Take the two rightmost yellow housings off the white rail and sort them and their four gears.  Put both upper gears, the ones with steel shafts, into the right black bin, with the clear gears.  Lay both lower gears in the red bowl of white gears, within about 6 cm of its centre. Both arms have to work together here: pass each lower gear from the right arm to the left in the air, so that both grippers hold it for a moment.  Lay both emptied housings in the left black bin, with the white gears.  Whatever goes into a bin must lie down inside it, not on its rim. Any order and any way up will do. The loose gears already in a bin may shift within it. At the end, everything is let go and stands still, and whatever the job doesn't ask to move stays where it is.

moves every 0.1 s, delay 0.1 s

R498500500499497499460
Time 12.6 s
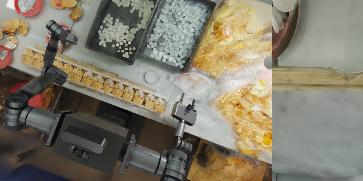C587 R574857255533537587583532455080e527833110 L383858346500600499594500466080e357835295

R496503500498494497460 L502500500
R494502500497489495471 L502500500
R492503499496485494489 L502499500
R492503499495483491495
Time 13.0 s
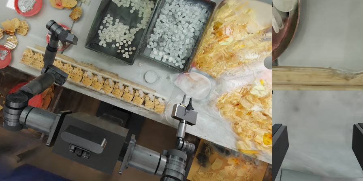C587 R572856255523537590590527466036e540830107 L383858346500600499594500466080e357835295

R491503499495483490500e563479493
R491503499495483491500
R491504498495483491500
R492503498495483490500
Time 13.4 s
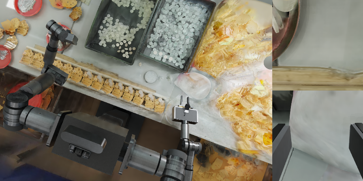C587 R566856255505541591598513488035e565821105 L383858346500600499594500466080e357835295

R493503498495483490500
R493502499495483489500
R494503499495483489500e546476517
R494502499495484489500e540477518
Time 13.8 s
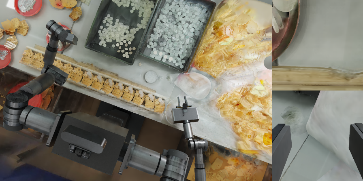C587 R560856255488547588599500513035e587810110 L383858346500600499594500466080e357835295

R495502499495485489500
R494501500496484489500
R495501501496484489500
R496501501496485489500
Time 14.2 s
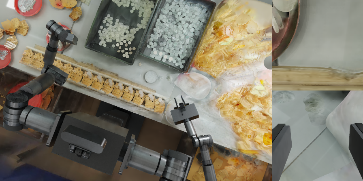C587 R556857254477554581594489534035e599804117 L383858346500600499594500466080e357835295

R496500501496485489500
R495500501496485490500
R495500502497485490500
R495500502497485489500e502514519
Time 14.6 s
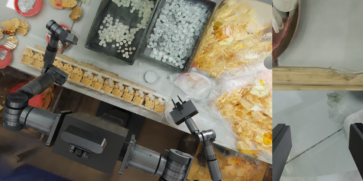C587 R551858253467564569578477558035e605804126 L383858346500600499594500466080e357835295

R495500502496486490500e500518522
R493501502496486491500
R494500503496486490500
R494500503496486489500
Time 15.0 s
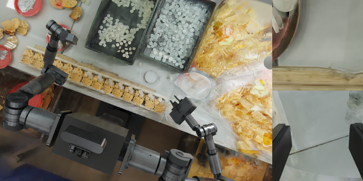C587 R547860252463574556559472576035e606811136 L383858346500600499594500466080e357835295

R493499504497485489500
R492500504497485490500
R492500504496486490500
R492501504496486490500e495519542
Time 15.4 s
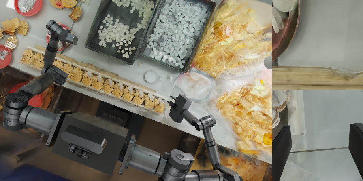C587 R542861251464583542535470589035e606817151 L383858346500600499594500466080e357835295

R492501504496485490500e493517543
R491501503496486490500
R492501503496486489500
R492502503496485489500
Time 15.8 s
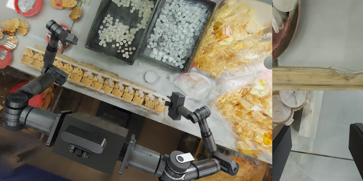C587 R539862250468590530513472595035e604823166 L383858346500600499594500466080e357835295

R491502504496485490500
R491503503496486490500
R491504503495486490500e485506543
R491505502495486490500e483506542
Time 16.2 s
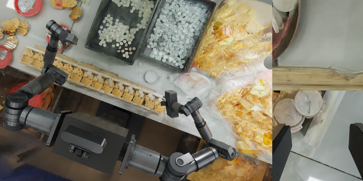C587 R534864250478596516484480597035e600825186 L383858346500600499594500466080e357835295

R490505502495486490500
R491505502495486490500
R492506502495486490500
R493506501496488491500
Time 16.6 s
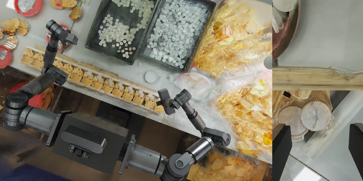C587 R530866250488599506464490593035e594826200 L383858346500600499594500466080e357835295

R494504502496490492500
R497503502497494494500e485504516
R499502502498496496500e487506508
R499503499
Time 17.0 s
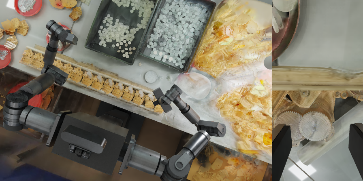C587 R528868249498600500450499587035e588826209 L383858346500600499594500466080e357835295

R502501501
R504501501
R504501501
R503501500
R504500500
R503500500
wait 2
R503505500
R506509500
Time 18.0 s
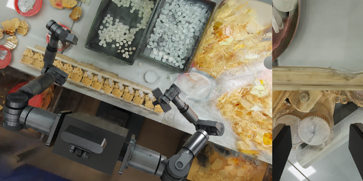C587 R528869250499600500449499586035e587827209 L383858346500600499594500466080e357835295

R506510499
R504509498
R502508499
R501508499
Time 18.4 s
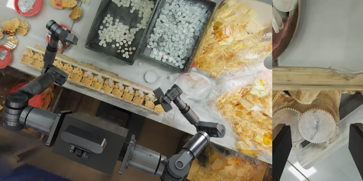C587 R529872250499600500450499586035e588828207 L383858346500600499594500466080e357835295

R500507499e497506493
R500507499e497506493
R499505499
hold
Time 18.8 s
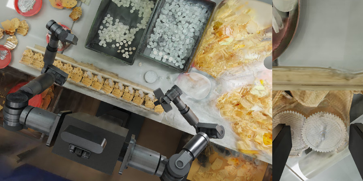C587 R530875249500600499450500586035e588829205 L383858346500600499594500466080e357835295

hold
hold
R497500499
R495501499
R497501500
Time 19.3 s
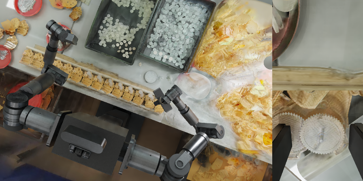C587 R529876249499600500449500586035e587829205 L383858346500600499594500466080e357835295

hold
hold
hold
R500500500500500500486
R500500500500500500486
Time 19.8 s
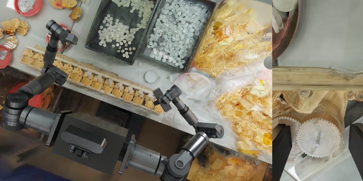C587 R529876249499600500449500586027e587830205 L383858346500600499594500466080e357835295

R500500500500500500494
hold
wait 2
R499497500
R498495500
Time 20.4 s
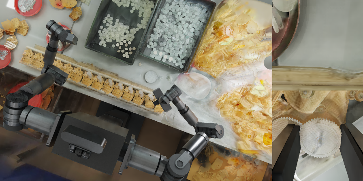C587 R529876249499600500450500586024e587830205 L383858346500600499594500466080e357835295

R499493501
R500491501
R500488501
R500486500
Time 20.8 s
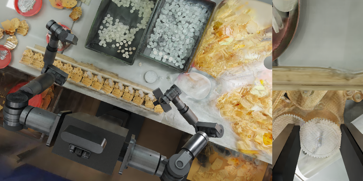C587 R529873249500600499449501586024e587829207 L383858346500600499594500466080e357835295

R500491501
R500497501
hold
hold
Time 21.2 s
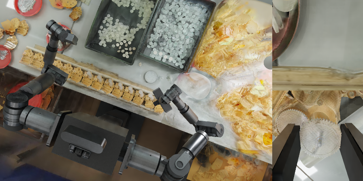C587 R529870249499600499449500586024e587828209 L383858346500600499594500466080e357835295

R502492506501501500500
R504484512502502500500
R508475525503504500500
R512469535504505500500
R515472545505506500500
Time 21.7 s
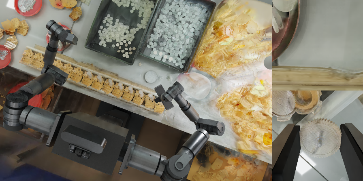C587 R532861258500600503454497589024e587824214 L383858346500600499594500466080e357835295

R518477550505506500500
R520483553505506500500e495489517
R520488554505506500500e491493516
R517492553504506501500
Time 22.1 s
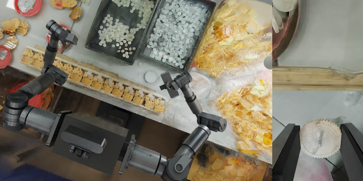C587 R540854280500599510462491592024e587817222 L383858346500600499594500466080e357835295

R518493553504505501500
R519492553504505500500
R519493553504506500500e483494519
R519498553505506500500e479498518
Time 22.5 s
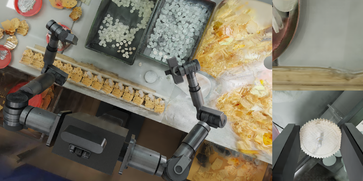C587 R549851302502599516469485594024e584813229 L383858346500600499594500466080e357835295

R515504552505506501500
R515516547504506501500
R515526544504507501500
R511533531504506500500e479513503
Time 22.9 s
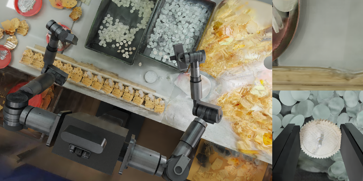C587 R556856324502597524479477595024e577813234 L383858346500600499594500466080e357835295

R507534520503505500500e478518498
R500531510501503501500
R500524505501502501500
R500518502
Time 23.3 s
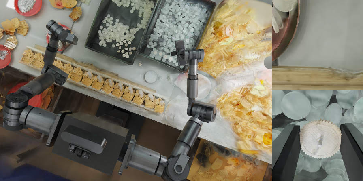C587 R559868330504596528484473595024e571817234 L383858346500600499594500466080e357835295

R500516499e490510497
R500509499e491507499
R497504499
hold
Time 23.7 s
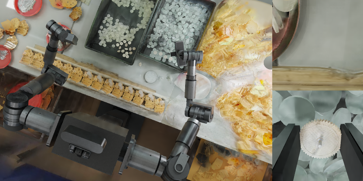C587 R559872330504596527484474595024e569820233 L383858346500600499594500466080e357835295

hold
hold
R500500500500500500510
R500499500500500500510
hold
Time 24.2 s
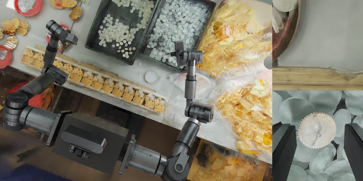C587 R559872330504596527484474595033e569820233 L383858346500600499594500466080e357835295

hold
hold
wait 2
R499490499
R499480497
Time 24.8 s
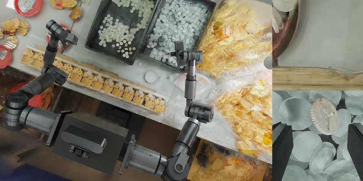C587 R559872329504596527484474595033e569820233 L383858346500600499594500466080e357835295

R493468489498497499500
R488461481497495499500
R481464471496494500500e495502501
R476471462496493500500e491508497
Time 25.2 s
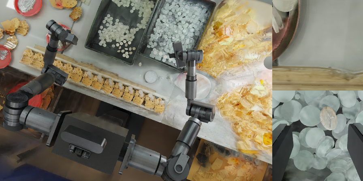C587 R554857321503597523478478595033e570818234 L383858346500600499594500466080e357835295

R469485456496493501500
R469494453495493500500
R470502452495494500500
R470505452496494500500
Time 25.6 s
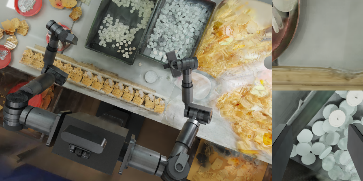C587 R542853302501599516469485594033e567823231 L383858346500600499594500466080e357835295

R469507451496494500500
R469506451496494500500
R469507451495493500500
R469507451495493500500
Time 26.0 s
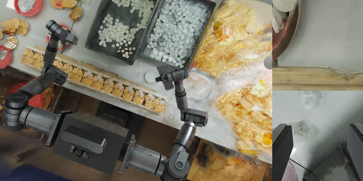C587 R529855281500600510461491592033e563830225 L383858346500600499594500466080e357835295

R470510452495494500500
R470514454495494500500
R476517462496494500500e498511486
R481519470497495500500e505507487
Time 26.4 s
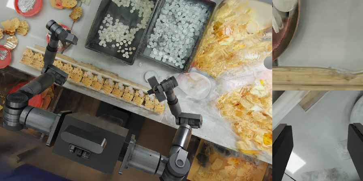C587 R516860263498600502453497588033e558836219 L383858346500600499594500466080e357835295

R491518481498497499500
R495516489498498500500
R498515495
R500515498e511500495
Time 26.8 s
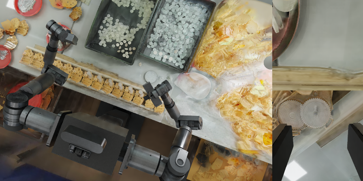C587 R513866258498600501450499587033e559839215 L383858346500600499594500466080e357835295

R500509499e510498499
R503503500
hold
hold
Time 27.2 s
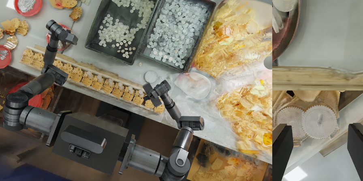C587 R513869257499600500450500586033e561839214 L383858346500600499594500466080e357835295

hold
R499504499
R497509498
R498510498
R500510499
R501509499e509498499
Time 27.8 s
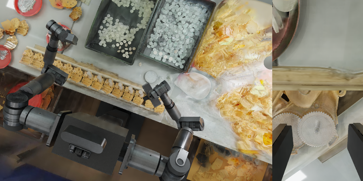C587 R512872257498600500450499587033e562839212 L383858346500600499594500466080e357835295

R500508499e509497500
R502504500
hold
hold
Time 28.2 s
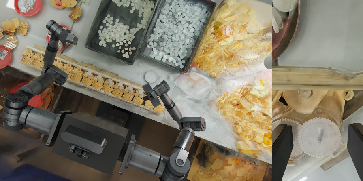C587 R512874257499600500450499586033e564839212 L383858346500600499594500466080e357835295

hold
R500501500
R500502500
R500501500500500500487
R500500500500500500487
R500500500500500500495
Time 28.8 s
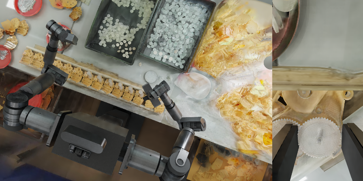C587 R512875257499600500450499586024e564839212 L383858346500600499594500466080e357835295

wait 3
R499498500
R499496501
R498493501
R499491500e505493509
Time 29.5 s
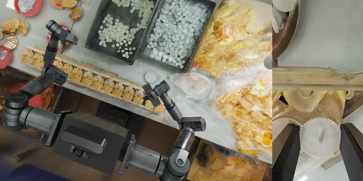C587 R513874257499600500450500587024e564838213 L383858346500600499594500466080e357835295

R499488501e506491511
R502485502
R501490501
R499497501
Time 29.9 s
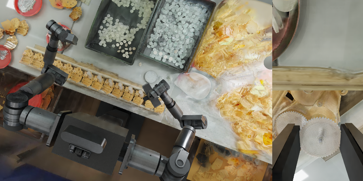C587 R513870257499600499450500586024e565836216 L383858346500600499594500466080e357835295

hold
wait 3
R503492506501501500500
R505484511502502500500
R510475524503504500500
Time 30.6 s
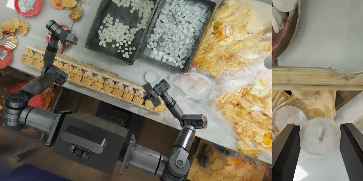C587 R513866259499600501451499587024e566834219 L383858346500600499594500466080e357835295

R515470535504505500500e512476525
R519473545505505501500e516473525
R523477550505506500500
R525484551505506500500
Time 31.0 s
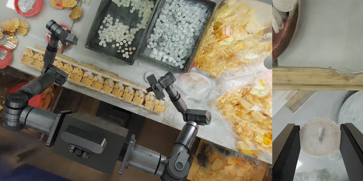C587 R520856275499600506458494590024e569826227 L383858346500600499594500466080e357835295

R524488552505506500500
R525492551504506500500
R525493552504506500500
R525493552504506500500e493489513
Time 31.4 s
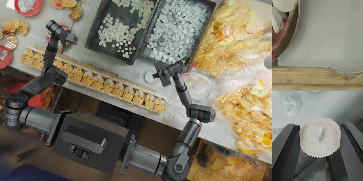C587 R530852297499599514466487593024e572818233 L383858346500600499594500466080e357835295

R524493551504505500500e488490514
R520499550504506502500
R522504551505507501500
R521517546505507500500
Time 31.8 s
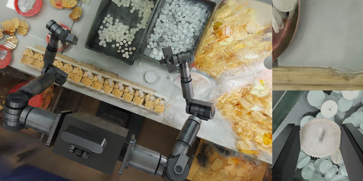C587 R541852319500598520475480595024e569814238 L383858346500600499594500466080e357835295

R518528541504506500500e483505504
R513534528503505501500e481512499
R504535518503505502500
R503529509502503501500
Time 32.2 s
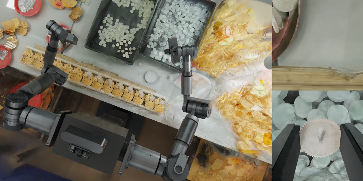C587 R547862332502596526482474595024e565815240 L383858346500600499594500466080e357835295

R502522504
R501517501
R500515500e489509496
R500509499e489508497
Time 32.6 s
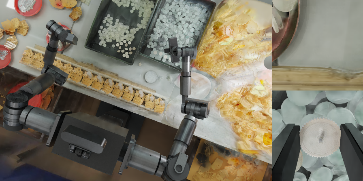C587 R549871335503596528483473595024e563818238 L383858346500600499594500466080e357835295

R496504499
hold
hold
hold
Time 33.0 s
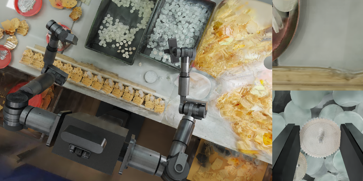C587 R548872334502596527484473595024e560819237 L383858346500600499594500466080e357835295

hold
R500500500500500500510
R500499500500501500510
hold
hold
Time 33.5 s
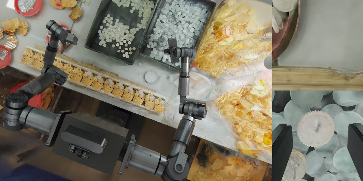C587 R548872334502596528484473595033e560819238 L383858346500600499594500466080e357835295

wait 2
R500491498
R500482497
R497471490499501500500
R493464483498502500500
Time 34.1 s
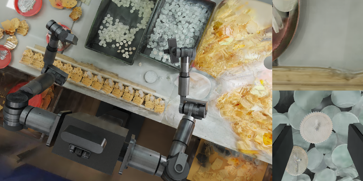C587 R547866332502597526484475596033e560819238 L383858346500600499594500466080e357835295

R489465472497504500500e494503499
R485470463496504501500e490508496
R479482456496504502500
R480491453496504501500
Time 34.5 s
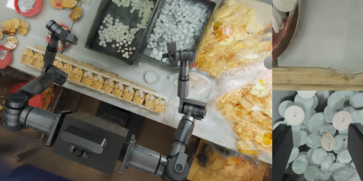C587 R542853317502598520491480598033e559821236 L383858346500600499594500466080e357835295

R480500451496504501500
R480504451497504501500
R480506450496503501500
R480507450496503501500
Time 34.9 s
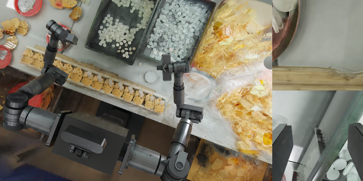C587 R534853299502599515496485599034e556828231 L383858346500600499594500466080e357835295

R480506450496504501500
R480506450496504501500
R480508451496503501500
R480509450496503500500
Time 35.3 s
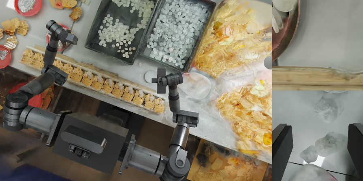C587 R526856278502600509502491600034e552835223 L383858346500600499594500466080e357835295

R480513452496504501500e495516477
R481517455496504501500e498515475
R488520464496503500500
R490521473497502500500
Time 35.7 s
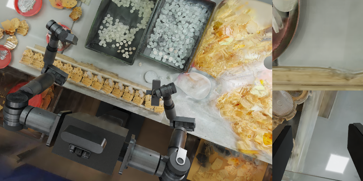C587 R518861260501600504509496600034e549842214 L383858346500600499594500466080e357835295

R494518483
R497515490498501501500e508504488
R499514495e512501492
R502515498
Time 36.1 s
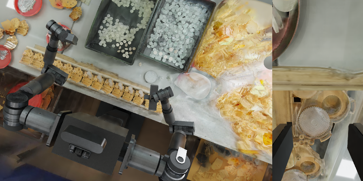C587 R515868254500600501511499599034e550845207 L383858346500600499594500466080e357835295

R501509499
R501503499
hold
hold
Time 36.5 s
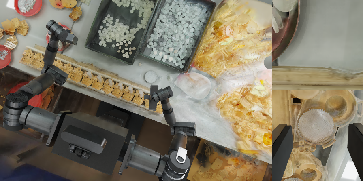C587 R516870253500600500511500599034e551846204 L383858346500600499594500466080e357835295

R499505498
R498510497
R499511497
R500510499
R501508500e510499498
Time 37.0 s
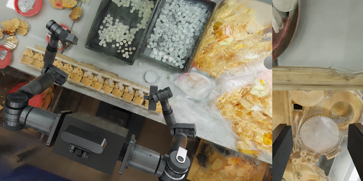C587 R515874253499600501511499599034e552847202 L383858346500600499594500466080e357835295

R501508499e511498499
R502504500
hold
hold
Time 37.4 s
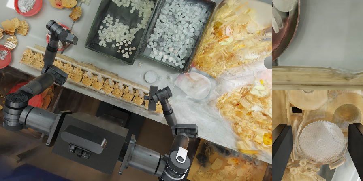C587 R515876253499600500510500599034e554846202 L383858346500600499594500466080e357835295

hold
R500501500500500500487
R500500500500500500487
R501500500500500499495
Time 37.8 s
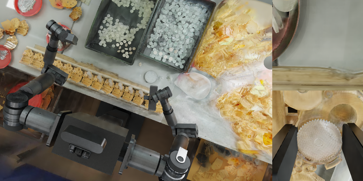C587 R515876253500600501510499599024e554846202 L383858346500600499594500466080e357835295

hold
hold
hold
R499498500
R498495500
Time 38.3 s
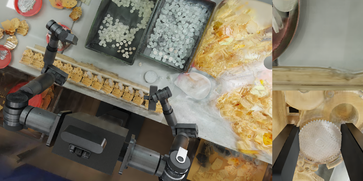C587 R515876253500600501510499599024e554846202 L383858346500600499594500466080e357835295

R498492501
R499491501
R500488501e507494511
R499486501e508492513
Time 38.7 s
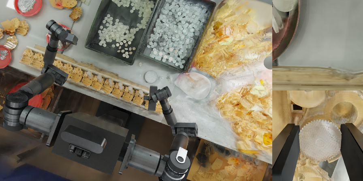C587 R514873252500600500511500599024e554845204 L383858346500600499594500466080e357835295

R500490502
R500497501
R500500501
R500500500
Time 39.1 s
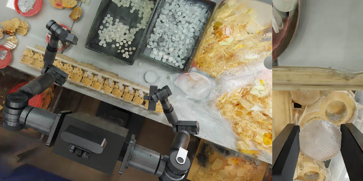C587 R515870253500600500511500599024e555844207 L383858346500600499594500466080e357835295

R500495500501501503500 L504497496498501497460
R499490501503502506500 L509493493497501494460
R496484504504503510500 L519488488495501489475
R493480507505504514500e511499495 L527485484493502486492
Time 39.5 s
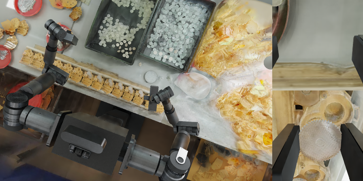C587 R514866253493600503512497599024e556844206 L386856342508599493593490465041e360835295

R488481513506505516500e511499494 L532485483492503484500e515496502
R487484516507505515500 L535485484491503483500e513496502
R483485518507505516500 L534487485491503484500
R481485518506505517500 L537488484491503483500
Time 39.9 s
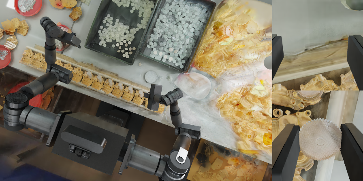C587 R508859259473595513519492598024e558845203 L398851336528594482587467463039e366834295

R480486518506505517500 L538489483491503483500e509501496
R480486518506506516500 L538489483491503483500e502502496
R480486518506505516500e491506486 L534490484491503484500
R480486518506505517500e490507485 L535489484491502484500
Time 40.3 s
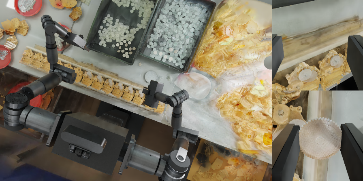C587 R499852268450582527531487594024e553848197 L416845328551579467572440466039e371834293

R481487518505505516500 L537489483491503483500e503505492
R480487518506505516500 L537489483491503483500e496506492
R479486518506505517500 L533491483490503485500
R479486517506505517500 L534490483490503484500
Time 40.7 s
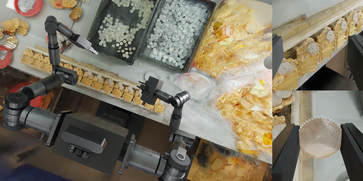C587 R492846276436567537540487591024e548850191 L430840322565562456556422472039e373835290

R479486518506505517500 L536489483491503483500e501507489
R479486517505505517500 L536489483491503484500e496508490
R479486517505504517500 L533494481491504485500
R479486518506504517500 L534493481490503484500
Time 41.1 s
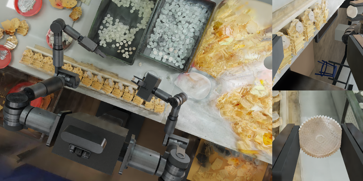C587 R483838285424543549550489586024e536853184 L446836314576536445531407483039e376838285

R479488518506505517500 L534493479490503484500e505507485
R478489517506505517500 L533494478491503484500e500508486
R477491517505505517500 L525499480492503487500
R477493517505504516500 L521500483493502489500
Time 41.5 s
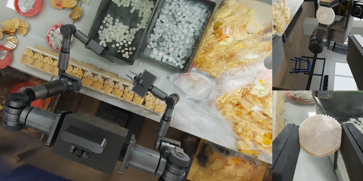C587 R475833293421519558558494581024e523853178 L459833306579510439509401494039e378840279

R479496514504503514500 L516499487495502492500e495505495
R482498512503503512500 L511500490496502495500e487505500
R487499509503503508500e492499494 L503503495
R490499505502502506500e500501496 L500502499
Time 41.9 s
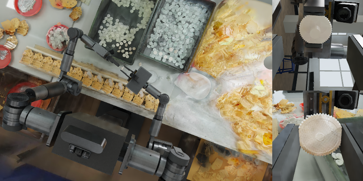C587 R469831300423501563563500577024e513852176 L464832302578499437499400500038e377841278

R495502501 Le490502503
Le490502503
L499503500
hold
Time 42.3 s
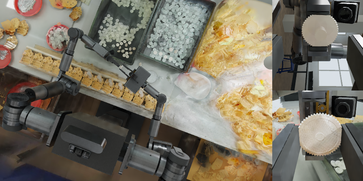C587 R468831300423499564564500577024e513852175 L464832302578499437500400500038e375842278

hold
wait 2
L505498499
L511495498
L511496496
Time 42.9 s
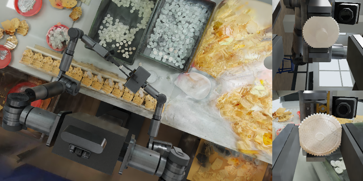C587 R468831300423499564564500577024e513852175 L466832302578500437500400500038e375842279

L509499494e488503503
L507501494e483503504
L504504494
L503502497500499501482
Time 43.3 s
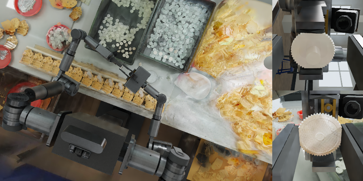C587 R468831300423499564564500577024e513852175 L470831299578499437499400500038e373842279

L501500499500499500482
L500500500500500500493
hold
hold
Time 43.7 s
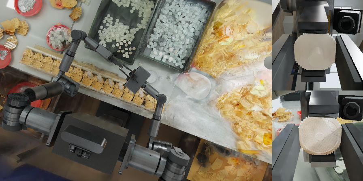C587 R468831300423499564564500577024e513852175 L470831299578500438500400500024e373842279

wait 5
R501500500500500500510
R501500500500500500510
hold
Re505501500
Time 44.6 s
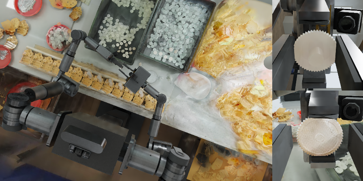C587 R468831300423499564564500577034e513852175 L470832299578500438500400500024e373842279

Re505501500
hold
hold
hold
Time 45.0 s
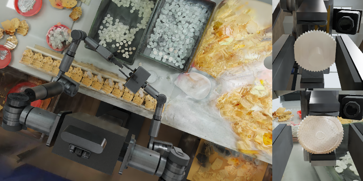C587 R468831300423499564564500577034e514852174 L470832299578500438500400500024e372842279

R507500494 L491500506
R514500488 L483500512
R517502487 L469504520504499505500
R516503489499500499500 L458507525508498509500e464496520
R516505488498498495500 L450509527512498512500e458494521
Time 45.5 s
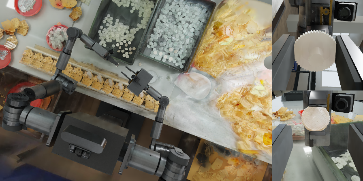C587 R473831295422499563563500578034e519853171 L459833306578507438505400496024e365841283

R516506487497497491500 L446512526513497514500
R522509484495496487500 L446511526514497514500
R527511480494495484500 L445511526514497515500
R530512479495495482500 L445510526514497515500
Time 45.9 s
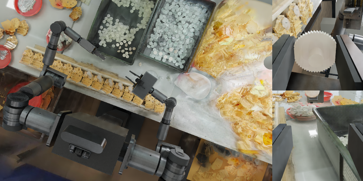C587 R481835287420517557557497582034e531854171 L437838316576534444526406477024e349838291

R530512479495495482500 L445510526514497514500
R531511479494495482500 L445510526514497514500
R531511479494495482500 L445510526514497515500
R531511480495495483500 L445510526513497515500e473487507
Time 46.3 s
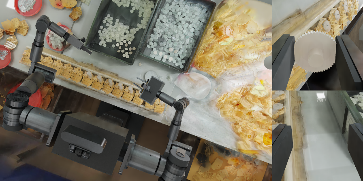C587 R492840277423542548549492587034e548852175 L415842326568560457545420461024e334833296

R530511480495495483500 L445510525513497515500e474488505
R530511479494495482500e540488514 L447509525514497514500
R530510479494495482500e538487515 L445509525514497514500
R531511480494495483500 L445509525513497515500
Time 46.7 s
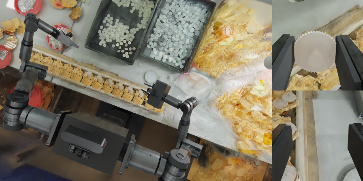C587 R502845269431562538541489591034e561849180 L396845336557577472560438450024e324828298

R530511480494494483500 L445510524513497515500
R530510480494494483500 L446511524513498515500
R530510480495495483500 L447512523513498515500
R530510480495495483500 L454517521513497514500e483500488
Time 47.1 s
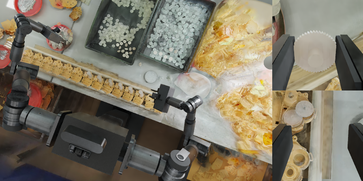C587 R515851259448582525529490595034e573844186 L371850348537593493574466441024e312824296

R529510479494495483500 L459522519513497514500e487505484
R527512481494495483500 L472528514511498513500
R525514482494494483500 L481531510510498512500
R520518486494494483500 L490529506507499509500
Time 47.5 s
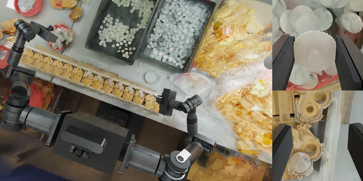C587 R525856250466593514521493598034e579840190 L358859356521597511580489441024e307825291

R516520489494495484500 L496526502504499507500
R510519493495495487500 L499520500502500503500
R505518496496496489500e505494511 L501517498
R502516498497497493500e506494508 L500510499e506508494
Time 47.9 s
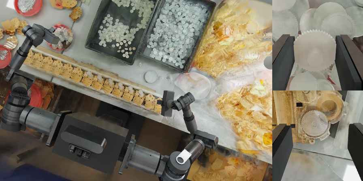C587 R531865245488599503512498599034e581837195 L356869358513598517581500441024e306828286

R502513500498498495500 L500503499e507506497
R501513500
R500514499
R500508499
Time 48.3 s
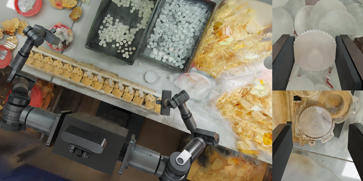C587 R532870246493600502511499599034e582837196 L356870357513598517581500441024e307829285

R500503498
hold
hold
R500505499 L500500500500500500510
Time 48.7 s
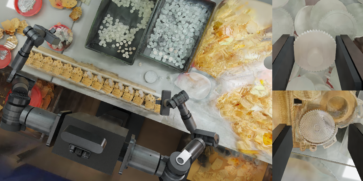C587 R532871246493600501511499599034e582837195 L356870357513598517581500441024e307829285

R499510498 L500499500500500500510
R499511498 L500491500
R499509499 L500483500
R499508499 L500474501
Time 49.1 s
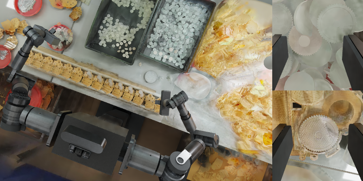C587 R531875246493600502511499599034e582838192 L356867356513598516580499440033e308829287

R500508499 L500470501
R500505499 L500475502e507496512
L500482503e508499509
L501490502
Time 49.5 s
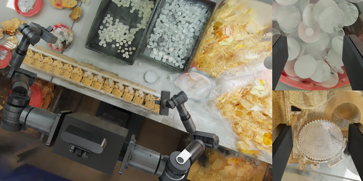C587 R531877245493600501511499599034e582838191 L355858356512598516581500441033e309827290

L501496501
hold
hold
R500500500500500500487
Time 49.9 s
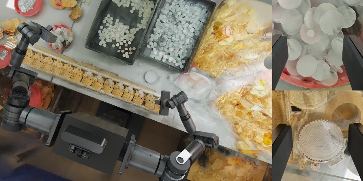C587 R531877245493600501511499599034e582838191 L356857357512598516581500441033e310826291

R500500500500500500487
R500500500500500500494
hold
hold
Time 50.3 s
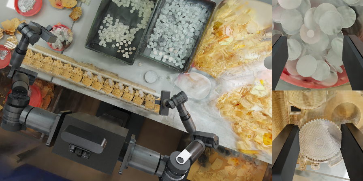C587 R531877246493600502511499599024e582838191 L356857357512598516581500441033e310826291

hold
R500497501500500500507
R499495501
R499493501
R499491500
R500488501
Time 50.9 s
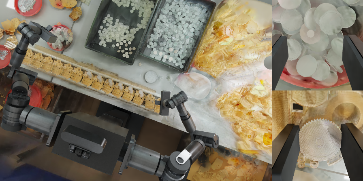C587 R531875245493600500510500599024e582838193 L356857357512598516581500441033e310826291

R500485501
R500491501
R500497502
hold
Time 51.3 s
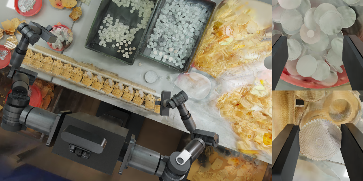C587 R531872245493600501510500599024e582837195 L356857357512598516581500441033e310826291

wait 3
R498494500501501503500 L506496495498500498500
R498487501502502506500 L512491490495501495500
R493481507505504511500 L525486485492501491500
R487478512506505514500 L534484482490501489500
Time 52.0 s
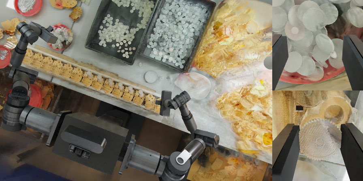C587 R529866247484599505513497599024e582837194 L361853352519598509580490440033e313827293

R480481517506505516500 L543485481489503487500
R474483522507506517500 L547487481488503486500e534508509
R471484522506506517500 L549489481488502485500e535509507
R470485522506505517500 L551490480488502485500
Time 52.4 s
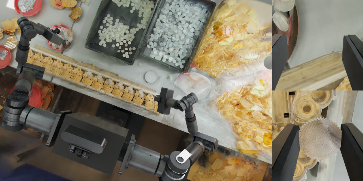C587 R519858255462591517522491597024e579840190 L379848343538592491573464442033e325829297

R470485523506506517500 L550491479487503486500
R471485523506506517500 L550490479487503486500
R470485523506505517500 L550490480487502485500
R470485522506505517500 L550490479487502485500
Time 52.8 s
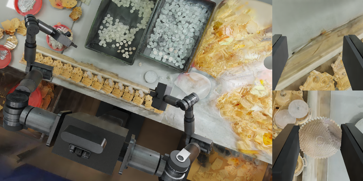C587 R507851266443577529533488594024e572844186 L400844334555579472561440449033e337832297

R470485522506505517500 L549490479487503486500
R470485522506506517500 L549490479487503486500
R469485522506506518500 L549491479487502486500
R469484521506505518500 L550491478487502486500
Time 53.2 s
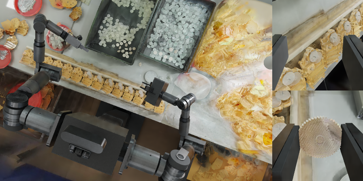C587 R495844276429556542544488589024e561849182 L420840326568560457545420460033e350835294

R469485521506505517500 L550490477487503486500
R469485522506505517500 L549490477487503485500
R469485522506505518500 L548491478487503485500
R469485522506505518500 L548491477487503486500
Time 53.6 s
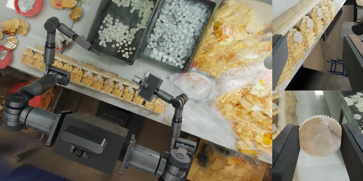C587 R484837286422533553553491584024e547853178 L440836317576536445526407475033e362838289

R469488522506505518500 L547492476487502487500
R469490522505505517500 L545493474487502487500
R472494518504504515500 L537496475488503488500
R476496515504503513500 L530498478490502490500e506505488
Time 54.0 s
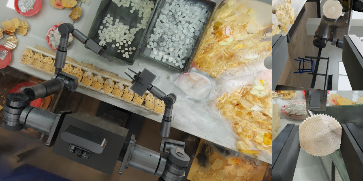C587 R474832296421508561561496579024e531854175 L457833307578511439508401492033e372841282

R482498511502503509500 L521499484493501493500e496505493
R487499508501502506500 L512503487495502496500
R493499504501501503500 L506501494
R498501501 L502500498
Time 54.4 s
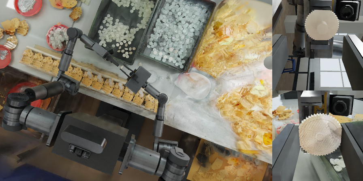C587 R469831300423500564564500577024e523854174 L464833302578500437500400500033e374842279

R500500500
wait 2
L506498500
L512496499
L512497496
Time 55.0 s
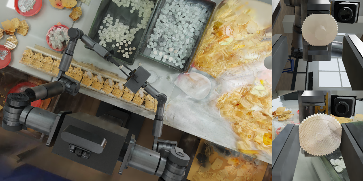C587 R469831300423499564564500577024e522854174 L465832302578499437500400501033e374842279

L509500495501500501500e489502504
L507500495e484503505
L504503494
L502502497500500500487
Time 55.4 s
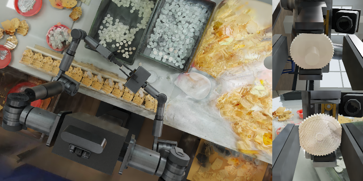C587 R469831300423499564564500577024e522854174 L470831300578500437500400500033e373842280

L501501499500500500487
L500500500500500500495
hold
hold
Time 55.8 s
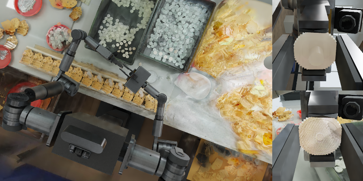C587 R469831300423499564564500577024e522854174 L470832299578500437500400500024e373842279

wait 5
R500500499500500500514
R500500499500500500510
hold
hold
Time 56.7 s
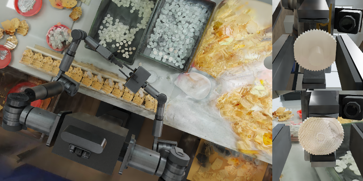C587 R469831300423499564564500577035e522854174 L470832299578500437500400500024e373842280

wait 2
R508500494 L492500506
R515500488 L484500513
R518503486500499499486 L469504521504499504500
R518504485499499498486 L458506526508498509500e464496520
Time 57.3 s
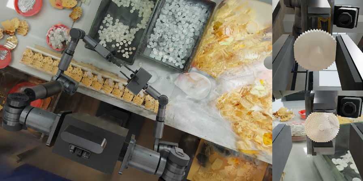C587 R472831296422499562562500578027e526854171 L464833303578502437502400498024e368841282

R521507481497498493494 L451509528511497512500e459494521
R524510476495495489500 L448512529513497514500
R531513470494494485500 L447511528514497515500
R535515468494494483500 L447510528514497515500
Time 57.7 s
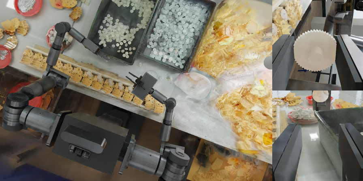C587 R480835285419514557557498582022e538854168 L443836314577528442521404482024e353838290

R536516467495493483500 L447511529514497514500
R536515466494493483500 L447510529514497514500
R536515466494494483500 L447510528514497515500
R536515467494493483500 L446510528514497515500
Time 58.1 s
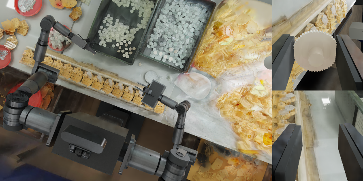C587 R494841270419538545547494588022e557851166 L422841326570554453540416464024e339833296

R536515467493493483500 L446510528513497515500e474487509
R536514467494493483500 L447510528513497515500e476487507
R536514467494493483500 L448508528514497514500
R536514467494493483500 L446509527514497514500
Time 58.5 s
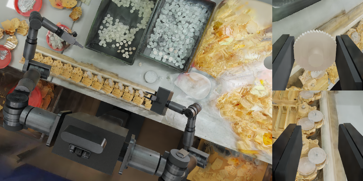C587 R506847257426558533536493593022e571846166 L403845336560573467556432453024e329828299

R536513467494493483500 L446509527513497515500
R536513466494494483500 L446509527513497515500
R533517470494494483500 L448511526513498515500
R530520473493493483500 L449513525513498515500
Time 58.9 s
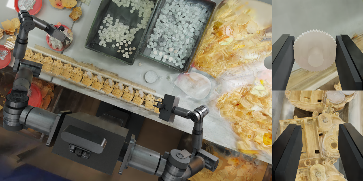C587 R521854241442579518524495597022e583840166 L378849350542590488571459443024e317823300

R521523481494493485500 L456517523513497514500e483499490
R514525488495494487500 L461522521513497514500e487504487
R506522493496496491500 L473527515511498513500
R502519498498497494500 L481530512510498512500
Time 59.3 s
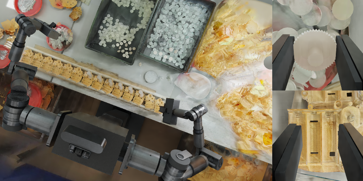C587 R528864235457590507516499599022e587837167 L363857360523597508579486441024e310823296

R500517499499498497500 L490528507507499509500
R500515499 L496526502505500507500
R500508499 L499521500502500504500
R500503499 L501517498
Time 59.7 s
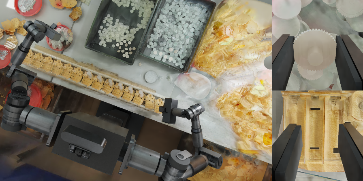C587 R528870235459591506514500599022e587838167 L359866363513598517581500441024e309826292

L500509499e504507495
L500503499e504505496
hold
hold
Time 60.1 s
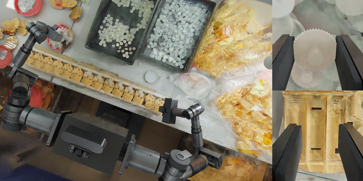C587 R528870235459591506514500599022e587838166 L360869362512598517581500441024e310827290

hold
hold
R498505499500501500500 L500500500500500500509
R497509497500502500500 L500499500500500500509
R498510497 L500491500
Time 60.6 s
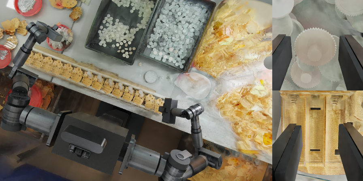C587 R527872235459591507515500599022e586838165 L360870362512598516581500441032e310827291

R499510498 L500482500
R500505499 L500474501
L500470501
L500475502
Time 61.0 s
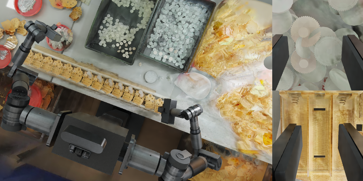C587 R527874235459591507516500599022e586838163 L360863361512598515580499441032e311826293

L500482502e505498506
L500491501e505501502
L500496502
hold
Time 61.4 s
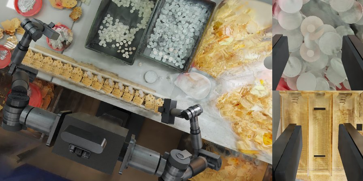C587 R527874235459591507516500599022e586838163 L359857361512598516581500441032e311824296

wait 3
R500502500
R500504500
R499505500
R498506500
R499504500500500500486
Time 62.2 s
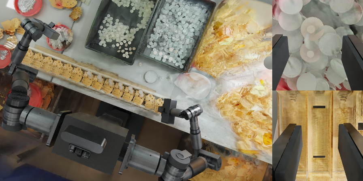C587 R527876235460591507516500599022e586838163 L359857362512598516581500441032e311824296

R500501499500500500486
R500500500500500500492
R499500500500500500493
R499500500500500500493
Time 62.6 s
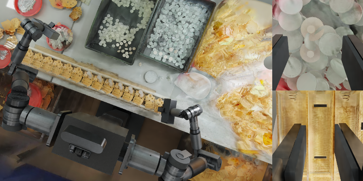C587 R527876235460591507516500599016e585839162 L359857362512598516581500441032e311824296

R499498500
R499495501
R499491501
R499489501
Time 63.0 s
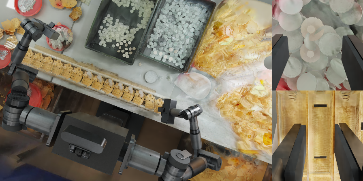C587 R527875234460591506516500599016e586839163 L359857362512598516581500441032e311824296

R499485501
R500481501
R500488502
R500496502
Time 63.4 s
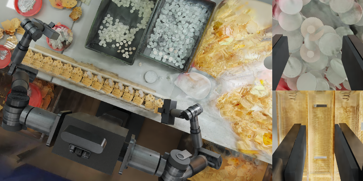C587 R526870234460591506515501599016e586838166 L359857362512598516581500441032e311824296

hold
hold
R497492505500502500490
R494484509499503500490
R487473520500505501490
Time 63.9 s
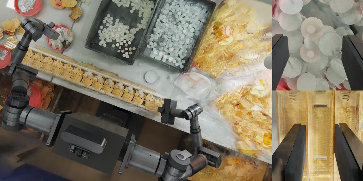C587 R526867235460592506518502598016e585839173 L359857362512598516581500441032e311824296

R483465528501508501490
R478463537501508500490
R474466542501508500490
R470472546501509501490
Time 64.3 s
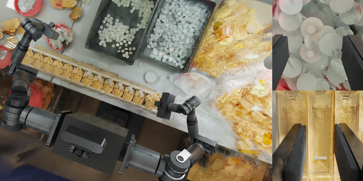C587 R518853249461591511531502595016e578839193 L359857362512598516581500441032e311824296

R469478547501509501490
R468484547501508501490
R467489547500508501490
R467492547500508501490
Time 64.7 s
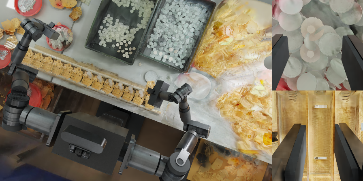C587 R507847268462591516545503589016e567836213 L359857362512598516581500441032e311824296

R467492547500507500490
R468492546499508500490
R467491546500508501490
R467491547500508501490
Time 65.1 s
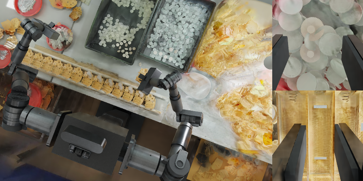C587 R494844288464591520556504583016e555830228 L359857362512598516581500441032e311824296

R468492546499508500490
R468492546499508500490
R468492546500508500490
R467494546500508500490
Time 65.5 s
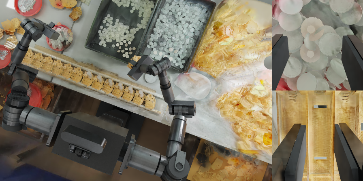C587 R482842308466591523566505575016e543822239 L359857362512598516581500441032e311824296

R467496546499509500490
R469507543499510500490e462481515
R470516541500510501490e463486510
R473531531499510501490
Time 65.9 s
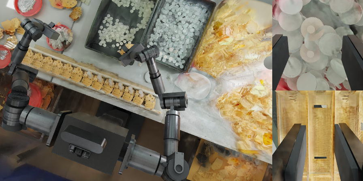C587 R471846327470591528577506564016e531815246 L359857362512598516581500441032e311824296

R480541525498510500490
R486543515498509500490
R490541508499507500490
R494533504499505501490
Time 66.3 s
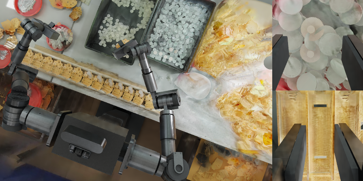C587 R466859336473591531584507553016e523814246 L359857362512598516581500441032e311824296

R497526502499504500490
R498519500
R498515498
R499508499
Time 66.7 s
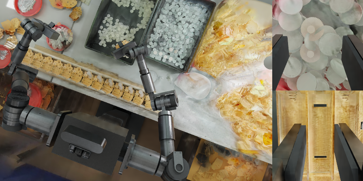C587 R464869337474591531587508549016e520817244 L359857362512598516581500441032e311824296

R499503499
hold
hold
R500499500500499500514
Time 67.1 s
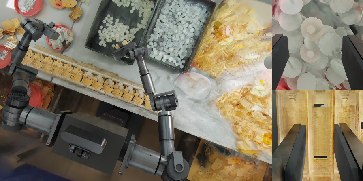C587 R464871337474592531587508549016e520817244 L359857362512598516581500441032e311824296

R500499500500499500506
hold
hold
hold
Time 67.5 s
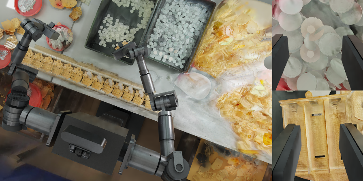C587 R464871337474592531587508550023e520817244 L359857362512598516581500441032e311824296

hold
R502490499
R503481497
R507470489501496500500
R511462480501491499500
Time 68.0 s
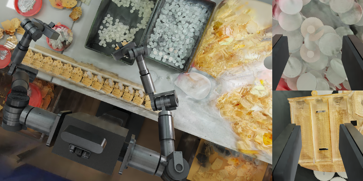C587 R465864334474592530585507552023e523818243 L359857362512598516581500441032e311824296

R518466470501488499500
R522473462501487499500
R527486456501487498500
R528494454501488498500
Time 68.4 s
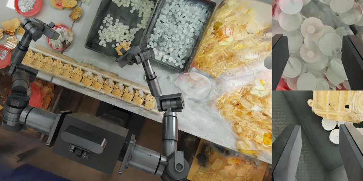C587 R472852318470592526573504568023e532822240 L359857362512598516581500441032e311824296

R528502452501488498500
R528505452501488498500
R529507451501489498500
R529507451501489499500
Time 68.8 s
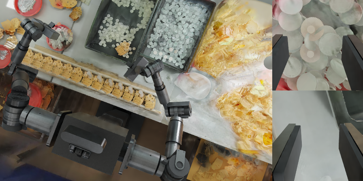C587 R483852297469593522560501580023e544830231 L359857362512598516581500441032e311824296

R528506451500489499500
R528506451500489498500
R528506451501489498500
R528506451501489498500
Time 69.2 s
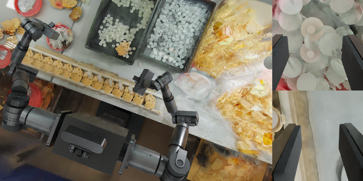C587 R493854277467593517545499590023e555837219 L359857362512598516581500441032e311824296

R529507451500489498500
R528508451500489498500
R527512453500488498500
R527516454500488498500
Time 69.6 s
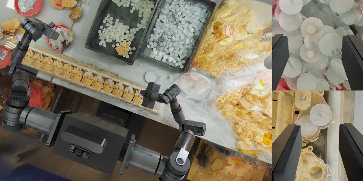C587 R503857256467594512527498596023e566841205 L359857362512598516581500441032e311824296

R523519462500491498500
R518521470500492498500
R512519480500494499500
R508517487499497499500
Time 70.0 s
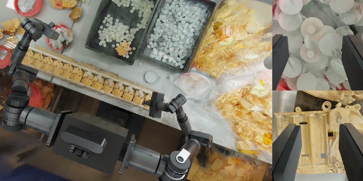C587 R511864244467594509515496599023e574842192 L359857362512598516581500441032e311824296

R504515494
R501515498
R500509499e497504491
R500503498e496503495
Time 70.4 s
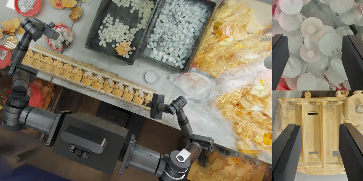C587 R511869243468594508514497599023e576843186 L359857362512598516581500441032e311824296

hold
hold
hold
R500504499
R501508499
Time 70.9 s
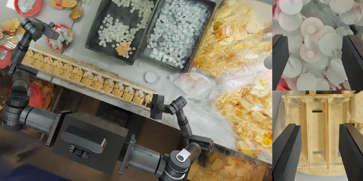C587 R511870242468594507514497599023e576843185 L359857362512598516581500441032e311824296

R501509499
R501508499
R501505499
R501502499
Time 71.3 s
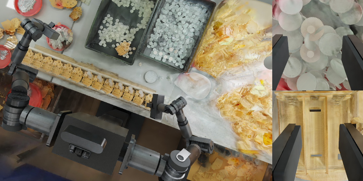C587 R511873242468594508514497599023e576844183 L359857362512598516581500441032e311824296

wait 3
R500501499
R500502498
R500501498
hold
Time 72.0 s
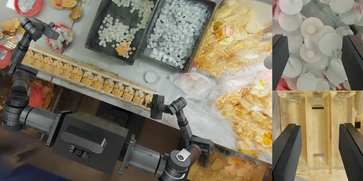C587 R512873242468594507514497599023e576844182 L359857362512598516581500441032e311824296

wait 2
R500503500
R500505500
R500506500
R500506500
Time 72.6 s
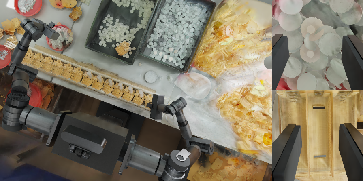C587 R511875242468594508514497599023e576844181 L359857362512598516581500441032e311824296

R501504499500500500486
R500502499500500500486
R500500500500500500492
R500500500500500500492
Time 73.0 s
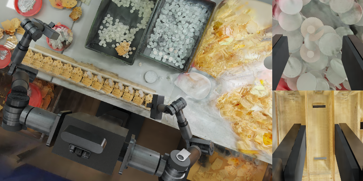C587 R511876242467594508514497599016e576844180 L359857362512598516581500441032e311824296

R500500500500500500492
R499498500
R498495500
R499491501
R500489501
R500485501
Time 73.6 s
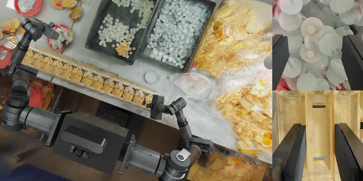C587 R512874241468595507514497599016e576844182 L359857362512598516581500441032e311824296

R500481501
R499488502
R499496502
hold
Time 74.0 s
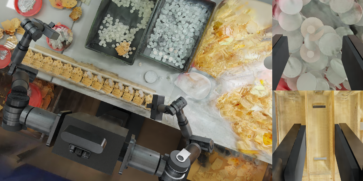C587 R511869241468594507514497599016e575843186 L359857362512598516581500441032e311824296

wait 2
R498493507501502501490
R495485514502504501490
R490476527503507501490
R486470538505509502490
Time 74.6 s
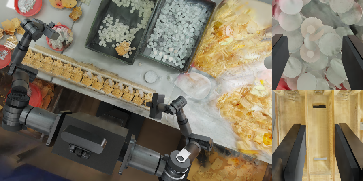C587 R510864246468594511520496598016e573843192 L359857362512598516581500441032e311824296

R483471548506509503490
R481476551506510503490
R480482553505510503490
R479487554505510502490
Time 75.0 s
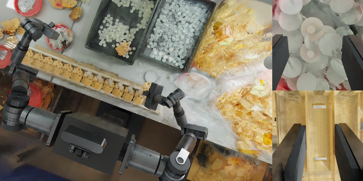C587 R503854268467591523536489593016e565840207 L359857362512598516581500441032e311824296

R479491554505510502490
R478493554505509503490
R479494554505510503490
R479494554504510502490
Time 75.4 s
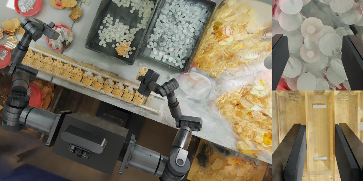C587 R497851288468588534549485586016e557838217 L359857362512598516581500441032e311824296

R479494553504510502490
R478494554505510502490
R478494553505509502490
R478494553504509503490
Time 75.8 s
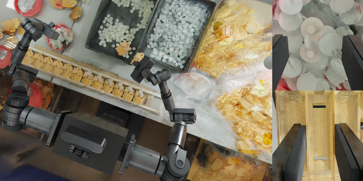C587 R488849314472584546564481575016e546833228 L359857362512598516581500441032e311824296

R479494553504510503490
R479494553504510502490
R478499553505510502490
R478504553505511503490
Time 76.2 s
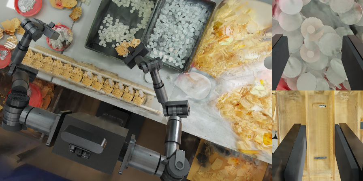C587 R481847338477580556576479562016e536827236 L359857362512598516581500441032e311824296

R480519547505512503490
R481529542505512502490
R485536529504510502490
R488536520503508502490
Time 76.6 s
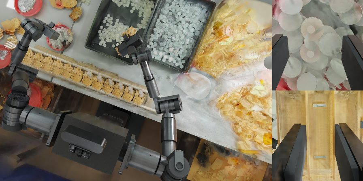C587 R475857356485574565586477546016e525824239 L359857362512598516581500441032e311824296

R494531511502506501490
R495524505501504501490
R497518502
R499516499
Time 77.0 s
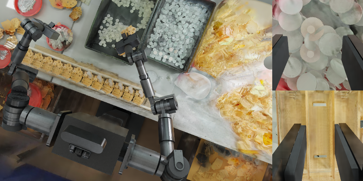C587 R473867360488572568589478539016e521824238 L359857362512598516581500441032e311824296

R500510499
R500504499e505499502
Re505499502
R502499501
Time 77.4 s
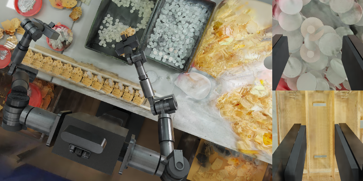C587 R472871359488573567589479540016e521825237 L359857362512598516581500441032e311824296

hold
hold
hold
R500500500500500499514
R500500499500500499506
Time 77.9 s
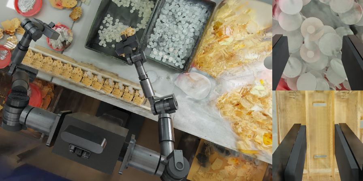C587 R473871359488573568589478540023e521824238 L359857362512598516581500441032e311824296

hold
hold
hold
hold
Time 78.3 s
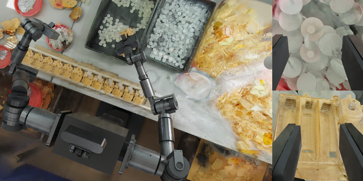C587 R472870359488573568589478540023e521824238 L359857362512598516581500441032e311824296

R501493497
R501485495
R504475489
R507468483
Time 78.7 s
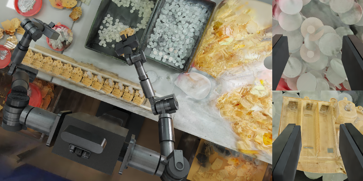C587 R473864356488573567589477540023e523825237 L359857362512598516581500441032e311824296

R509465481
R509464481
R509469484e517500501
R507474486e516499502
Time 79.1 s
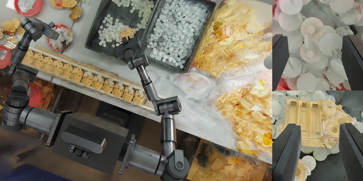C587 R476852349488573567589478540023e527827236 L359857362512598516581500441032e311824296

R507481491
R504486494
R502493497
R501498500
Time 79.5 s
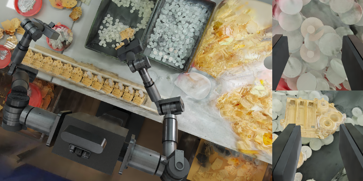C587 R478845345489573568589477540023e530826237 L359857362512598516581500441032e311824296

hold
hold
hold
hold
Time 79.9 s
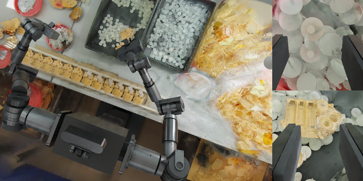C587 R478845345489573568589477540023e530826237 L359857362512598516581500441032e311824296

hold
hold
hold
hold
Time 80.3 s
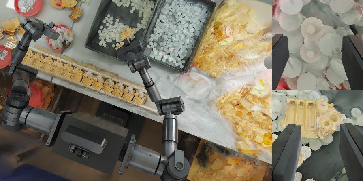C587 R478845345489573568589477540023e530826237 L359857362512598516581500441032e311824296

hold
hold
hold
hold
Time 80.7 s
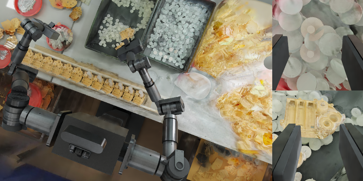C587 R478845345489573568589477540023e530826237 L359857362512598516581500441032e311824296

done
